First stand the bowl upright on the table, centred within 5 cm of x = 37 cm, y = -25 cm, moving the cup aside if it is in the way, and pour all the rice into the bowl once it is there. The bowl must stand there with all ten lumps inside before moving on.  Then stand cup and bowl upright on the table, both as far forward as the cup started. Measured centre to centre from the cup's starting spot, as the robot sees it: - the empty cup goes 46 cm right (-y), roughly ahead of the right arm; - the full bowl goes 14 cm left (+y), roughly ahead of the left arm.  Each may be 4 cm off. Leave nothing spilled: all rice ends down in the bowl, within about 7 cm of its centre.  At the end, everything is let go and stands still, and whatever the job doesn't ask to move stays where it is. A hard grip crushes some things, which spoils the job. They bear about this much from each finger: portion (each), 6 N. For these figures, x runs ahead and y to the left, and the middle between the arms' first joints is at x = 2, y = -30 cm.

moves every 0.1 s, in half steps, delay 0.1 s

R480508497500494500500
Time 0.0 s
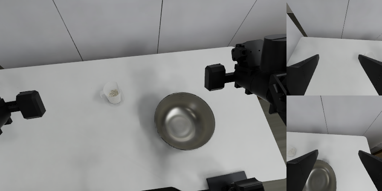C565 R566614328485564575598502518086 L422613303489563577599497517087

R460516495500490500500
R424530491502480500500
R404538489504474499500
R387548486504470501500
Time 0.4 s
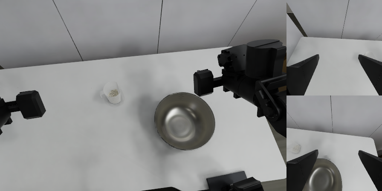C565 R555619326477564574596502528086 L422613303489563577599497517087

R385548486504470501500
R385550486502472500500
R383548486504472501500
R385552486504476501500
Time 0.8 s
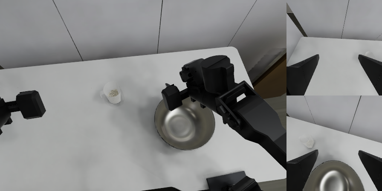C565 R532629324462562569588501548086 L422613303489563577599497517087

R384552488504478501500
R386556490502480500500
R386556490502480502500
R394558494502482502500
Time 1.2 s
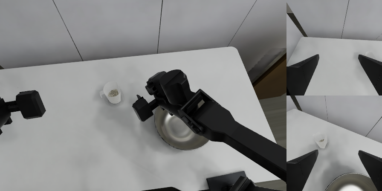C565 R506642321450561562578501562086 L422613303489563577599497517087

R397560496504484501500
R417554500504490501500
R437548503502494502500
R462536508
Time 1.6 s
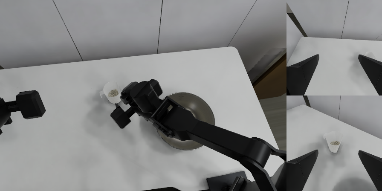C565 R490652320445560559573500568086 L422613303489563577599497517087

R479526506
R491510505
R494502499
R498498500
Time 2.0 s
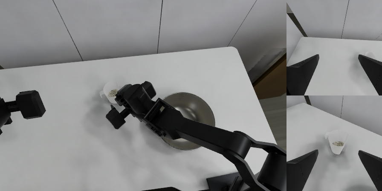C565 R486657321445559558573500569086 L422613303489563577599497517087

hold
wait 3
R492520511
R484538524
R471564540
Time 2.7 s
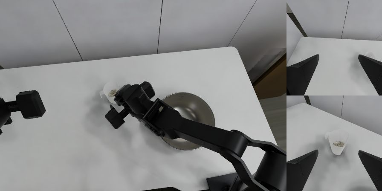C565 R485659323445559559573500569086 L422613303489563577599497517087

R458574552
R454570553
R455560551
R465538539
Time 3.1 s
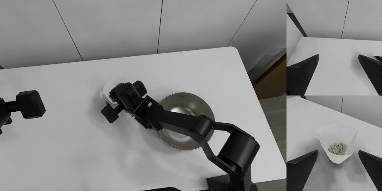C565 R477674332445560559573500568086 L422613303489563577599497517087

R475526526
R490510512500500500494
R497502504500500500494
R498500500500500500488
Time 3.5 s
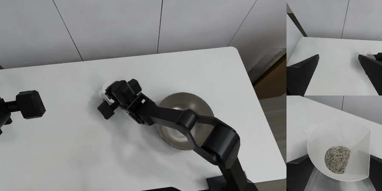C565 R473678336445559559573500568080 L422613303489563577599497517087

R500500502500500500488
R500500502500500500488
R500500500500500500488
R500500500500500500488
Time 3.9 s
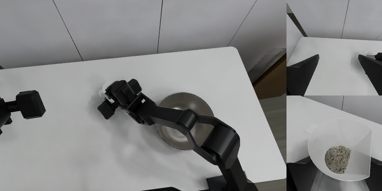C565 R473678337445560558573500568061 L422613303489563577599497517087

R498500500500500500488
R500500500500500500494
R500500500500500500488
R500498500500500500494
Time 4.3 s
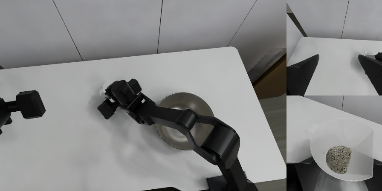C565 R473678337445559558573500568055 L422613303489563577599497517087

R500500500500500500494
R502484502500500500494 L523506496497502491500
R502468500500500500504 L542510491495502485500
R508436503 L578520485486502473494
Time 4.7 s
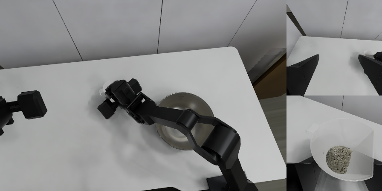C565 R474677337445560558573500568055 L425613303491564576598494516087

R513416506 L603524481482502466494
R530404515 L618528478478504464495
R543402520 L620530476476502465500
R561412525500502500500 L620534476473502469492
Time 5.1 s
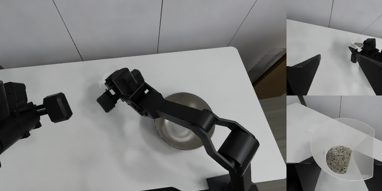C565 R477661339445560558573500568055 L445619299508574567595474517076

R570424528500504500500 L620532476471500471500
R581440535 L618532478470498474493
R589450538500504500500 L620532478469496478500
R589464538502504500500 L620536478466494484494
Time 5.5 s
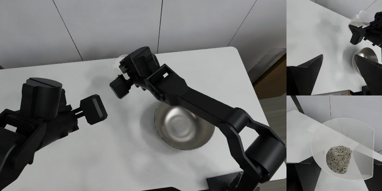C565 R492646345446560560575501567055 L470625294523583551589461524068

R584476533500504500500 L620536476466492486500
R569486526500504500500 L618536478469490491494
R557490522 L617540480469488493500
R538494515 L615542483472484497494
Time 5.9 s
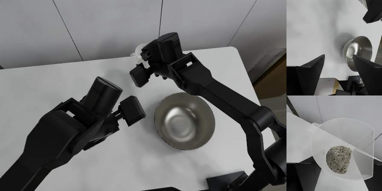C565 R508641352448559561577501564055 L494633289528590533584461538059

R525496510500502500500 L610546485472482499500
R511496504 L590544487478484500500
R504496501 L572544492484488501500
L545536498492494501500
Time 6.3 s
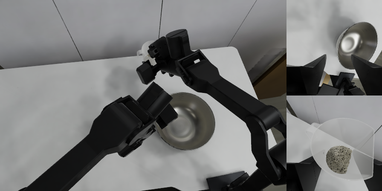C565 R512641354449559562577501564055 L514642286526595519578468553054

L526528501496496501500
L510514504
L504504501
hold
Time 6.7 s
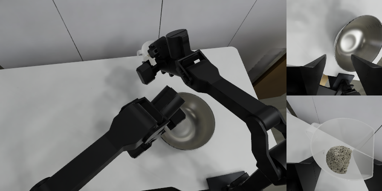C565 R512641354449559562577501564055 L519647286524596516577471556054

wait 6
L502518500500504500494
L502536500500508502494
L504560501497510504489
L510576504499512504494
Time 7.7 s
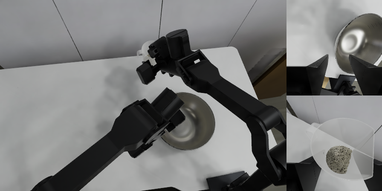C565 R512641353449559562577501564055 L519653287524596516580471553044

L511576504499508504488
L511566508500504502500
L511544506500502500490
L507530505
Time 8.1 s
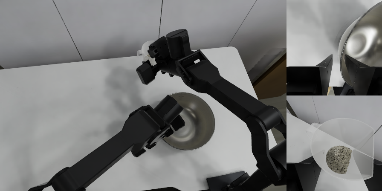C565 R512641353449559562577501564055 L522666288523596514582473550030

L502514502498500500488
L500506498498502500488
L500502500500500500488
L500502498500500502495
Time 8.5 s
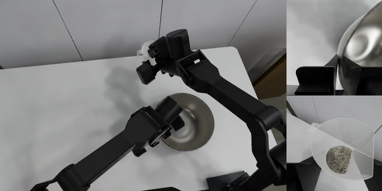C565 R512641353449559562577501564055 L522667288524596514582472550008

L500502500500500502495
hold
hold
hold
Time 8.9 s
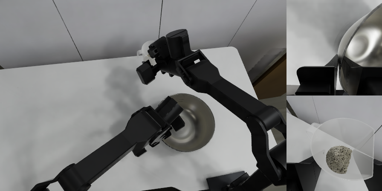C565 R512641353449559562577501564055 L522667288523596514582473550004

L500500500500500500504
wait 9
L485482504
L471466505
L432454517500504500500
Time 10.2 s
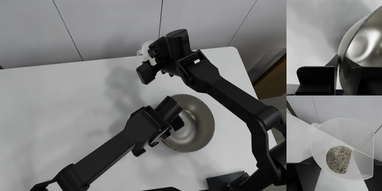C565 R512641353449559562577501564055 L519665288522597513582474550004

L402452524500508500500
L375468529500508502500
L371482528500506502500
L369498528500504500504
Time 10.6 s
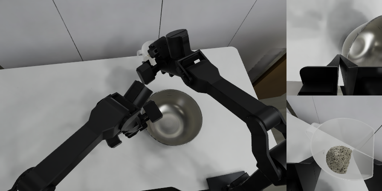C565 R512641353449559562577501564055 L500658293523596513585474546000

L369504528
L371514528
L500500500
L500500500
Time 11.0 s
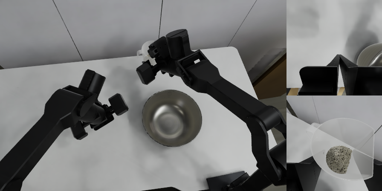C565 R512641353449559562577501564055 L477658299523596513585474545000

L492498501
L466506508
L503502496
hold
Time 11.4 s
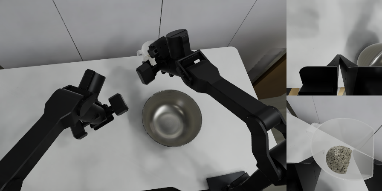C565 R512641353448559562577501564055 L477658299523596513585473545000

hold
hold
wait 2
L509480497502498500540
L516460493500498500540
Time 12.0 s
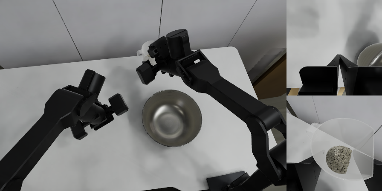C565 R512641353448559562577501564055 L477658299524596512585473545005

L550452478500492500540
L581452465500486500519
L601466457500482498500
L601478455501482496500
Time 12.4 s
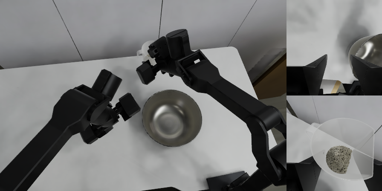C565 R512641353448559562577501564055 L489649294523596514582473551050

L588492461501484496500
L575496468501486496500
L550500480500490498500
L535500488500492498500
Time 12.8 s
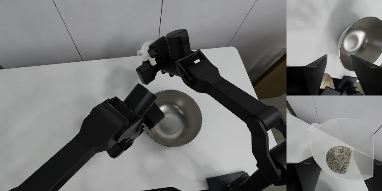C565 R512641353448559562577501564055 L506647286524596517576471559050

L515500495
L504500499
hold
hold
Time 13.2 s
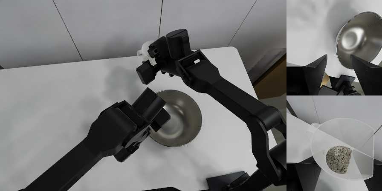C565 R512641353448559562577501564055 L509647285524596518574470561050

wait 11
L504518503
L508536503500502502500
L511562506499502504494
L512574510499502504494
L514574511499502504488
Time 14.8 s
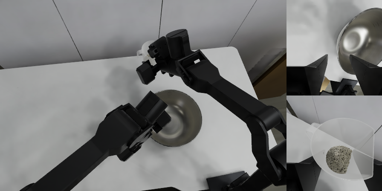C565 R512641353448559562577501564055 L511655286523596517575471560044

L514564511500502502490
L508546510500500500488
L505532505
L502514500500500500488
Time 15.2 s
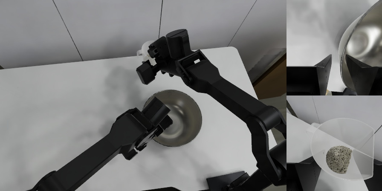C565 R512641353448559562577501564055 L513667288522596517576472559028

L500504500500500500488
L498500500500500500488
L500502500500500500494
L500500500500500500493
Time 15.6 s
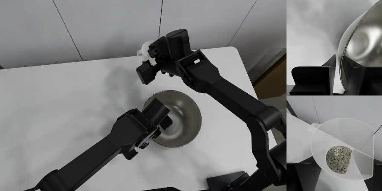C565 R512641353448559562577501564055 L513668288522596517576472559008

hold
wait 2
L498500500500500502504
hold
hold
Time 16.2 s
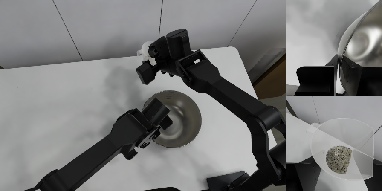C565 R512641353448559562577501564055 L513668288521596517576473559004

hold
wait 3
L491484503
L481466505
L445454515500506500500
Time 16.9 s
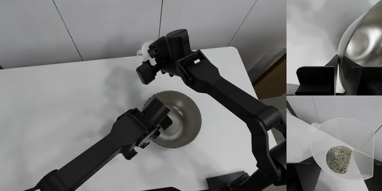C565 R512641353448559562577501564055 L512666288521596516576474559004

L417450522500510500500
L394464526498514502500
L386478527500514502500
L383494528500512500500
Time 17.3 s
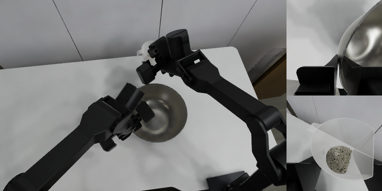C565 R512641353448559562577501564055 L495658293521597514580475554004

L383502528500512500500
L390512525500510498500
L394520524500510498500
L422534519500506498500
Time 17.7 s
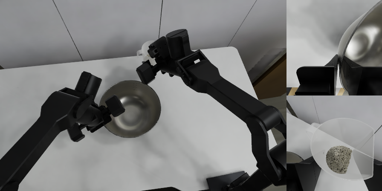C565 R512641353448559562577501564055 L471659298522597513584474548004

L443544514502504498500
L473542505
L487532502
L500514500
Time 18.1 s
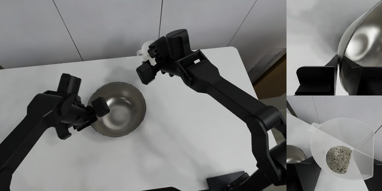C565 R512641353448559562577501564055 L461667301523596513585473545004

L500506500
L498500500
hold
R484500489513490498500 L502500500498500500533
R468500476523478496500 L504500501498500500533
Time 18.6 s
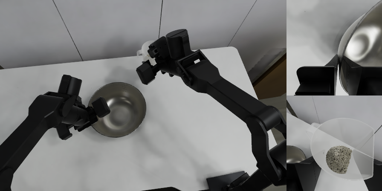C565 R512641353448559562577500564055 L461668301524596513585473545009

R442496457546462492500 L502500500500500500523
R426494445561452488500
R421494442572450482500
R423492444574452481500
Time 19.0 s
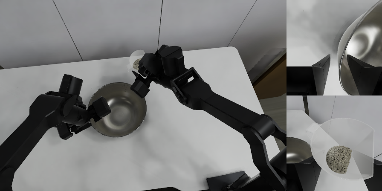C565 R500640345434541563556472578055 L462668301524596513585473545036

R431490455577458475500
R437492463578464471500
R453490480575472464500
R461492489572478458500
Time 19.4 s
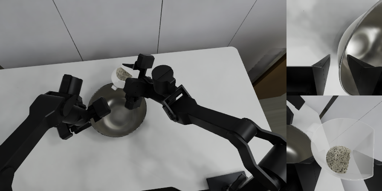C565 R485638336421520558521421557055 L462668301524596513585473545036

R473492501569482453500
R475490506567484453500
R481494505565486454500
R483498503562488456500
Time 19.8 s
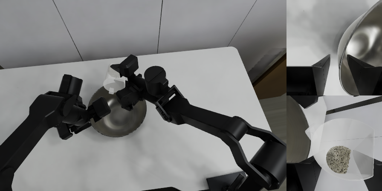C565 R480636336420519557487402515055 L462668301524596513585473545036

R489502502551490462500
R492500501542490471500
R496504499530492479500
R496506499526494480500
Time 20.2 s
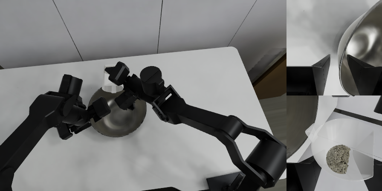C565 R478637337420519557467407486055 L462668301524596513585473545036

R496504499525496482500
R498506500525496482500
R496506497525494482500
R494506497525494484500
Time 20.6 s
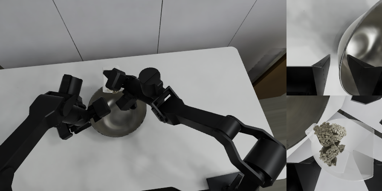C565 R477638336420519557457415469055 L462668301524596513585473545036

R494508497523494484500
R495508495523494482500
R495510495523494482500
R495510495523496482500
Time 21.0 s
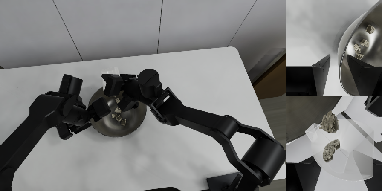C565 R476639335419519556450427453055 L462668301524596513585473545036

R497510495523496482500
R495510495523494482500
R496510497521496485500
R497510495519496487500
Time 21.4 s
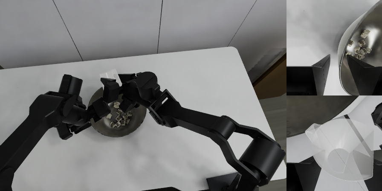C565 R476640334420520556444443440055 L462668301524596513585473545036

R498504498509498493500
hold
hold
hold
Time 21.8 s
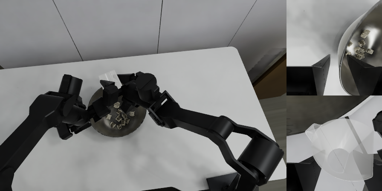C565 R475641334420519556443449436055 L462668301524596513585473545036

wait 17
R512494502485506505500 L500500498500500500494
R524490504470512511500 L496498497500500500494
R551480511445526523500 L498498500500500500488
R571474514429536532500 L498498500500500500488
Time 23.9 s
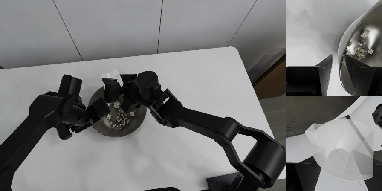C565 R478639335422524558442437448055 L461668301524596513585473545025

R588478517424544540500 L500498500500500500488
R597482517425548544500 L500502498498500500494
R604488518433550549500 L498494500500500500492
R610490519438552552500 L496486501500500500496
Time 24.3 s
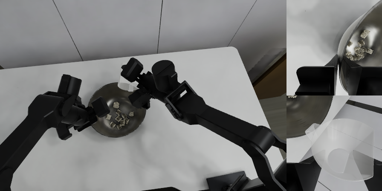C565 R496635338434535566457410505055 L461668301524596513585473545004

R614498520448554554500 L489474504500498500500
R618500521454554555500 L481464507500496500500
R620510521458556556500 L464460510502488500504
R622510523462556556500 L451462512502484500500
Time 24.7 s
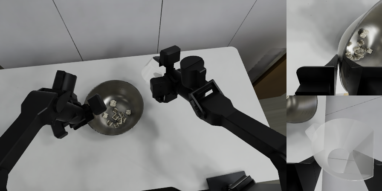C565 R520634342448539576502411546055 L458663301523596513584474547004

R620524521464556557500 L441472514500478500500
R622528521466558557500 L434480515500476498500
R619538519468558555500 L432488517502474498500
R618542521469560551500 L430496518500474500500
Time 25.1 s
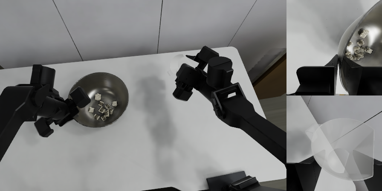C565 R547640347467542584560440553055 L444658304521596517575473561004

R616552520471560550500 L432504517500474500500
R614560520473560548500 L434506517502476500500
R609572517478556545500 L443516514502480500500
R605578516478556543500 L451522512500482500500
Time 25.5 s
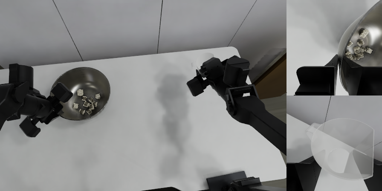C565 R570652351488551585592474529055 L431660307517596520564473573004

R593588514483550538500 L466526508500486500500
R581594514488546534500 L475530506500490500500
R555592510492530525500 L485530504
R533582506496518513500 L491524503
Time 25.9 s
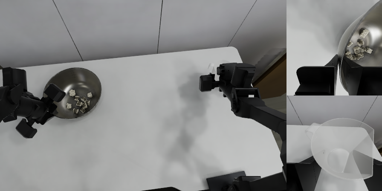C565 R586670353502558581600499499055 L425666308516597521558474577004

R516560501497508506500 L498518502
R504540501 L502512500
R502518500 L502506500
R500506498
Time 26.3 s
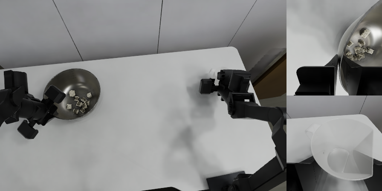C565 R588678353503559581600501496055 L425668309516596522558473577004

R500502498
hold
R502504498
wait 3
R500500500500502500531 L500500500500500500540
R498498500500502500531 L500498500500498500540
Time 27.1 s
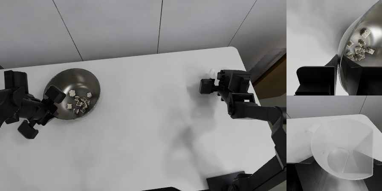C565 R588679353503559581600501496060 L425668309516596522558473577009

R500490486500500500521 L498486498500500500529
R500478476 L496472497500500500507
R498460453 L494444497
R497446438 L493426495
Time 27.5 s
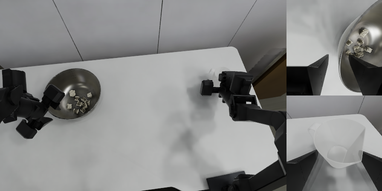C565 R588676350503559581600501496086 L425664308516596521558473577043

R499434437 L493420493
R498430443 L495422495
R497446461 L498440498
R498462475 L498460498
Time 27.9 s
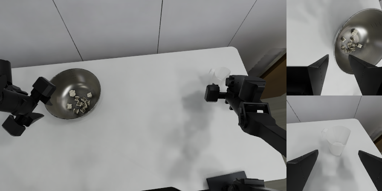C565 R587663338503559581600501496086 L424650307516596521558473577043

R500480490 L500482500
R502492498 L498494500
L498496502
R500496502
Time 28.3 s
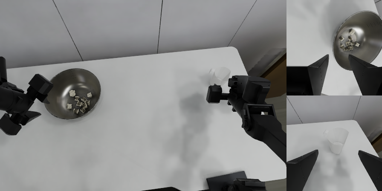C565 R587660336503559581600501496086 L424646307516596521558473577043

R498496502 L500496502
R500496502
hold
hold
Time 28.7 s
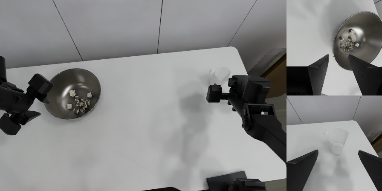C565 R587660336503559581600501496086 L424646307516596522558473577043

hold
hold
hold
hold
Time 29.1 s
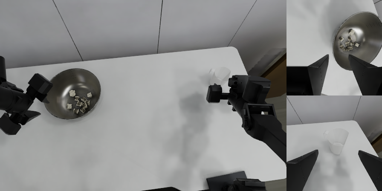C565 R587660336503559581600501496086 L424646307516596522558473577043

hold
hold
hold
hold
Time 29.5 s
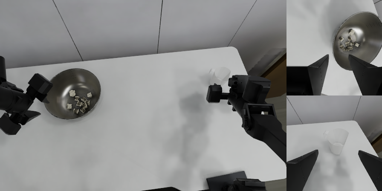C565 R587660336503559581600501496086 L424646307516596522558473577043

hold
hold
hold
hold
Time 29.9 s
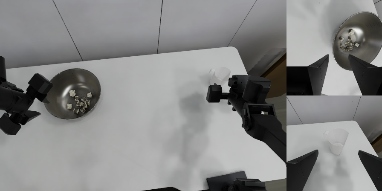C565 R587660336503559581600501496086 L424646307516596522558473577043

done
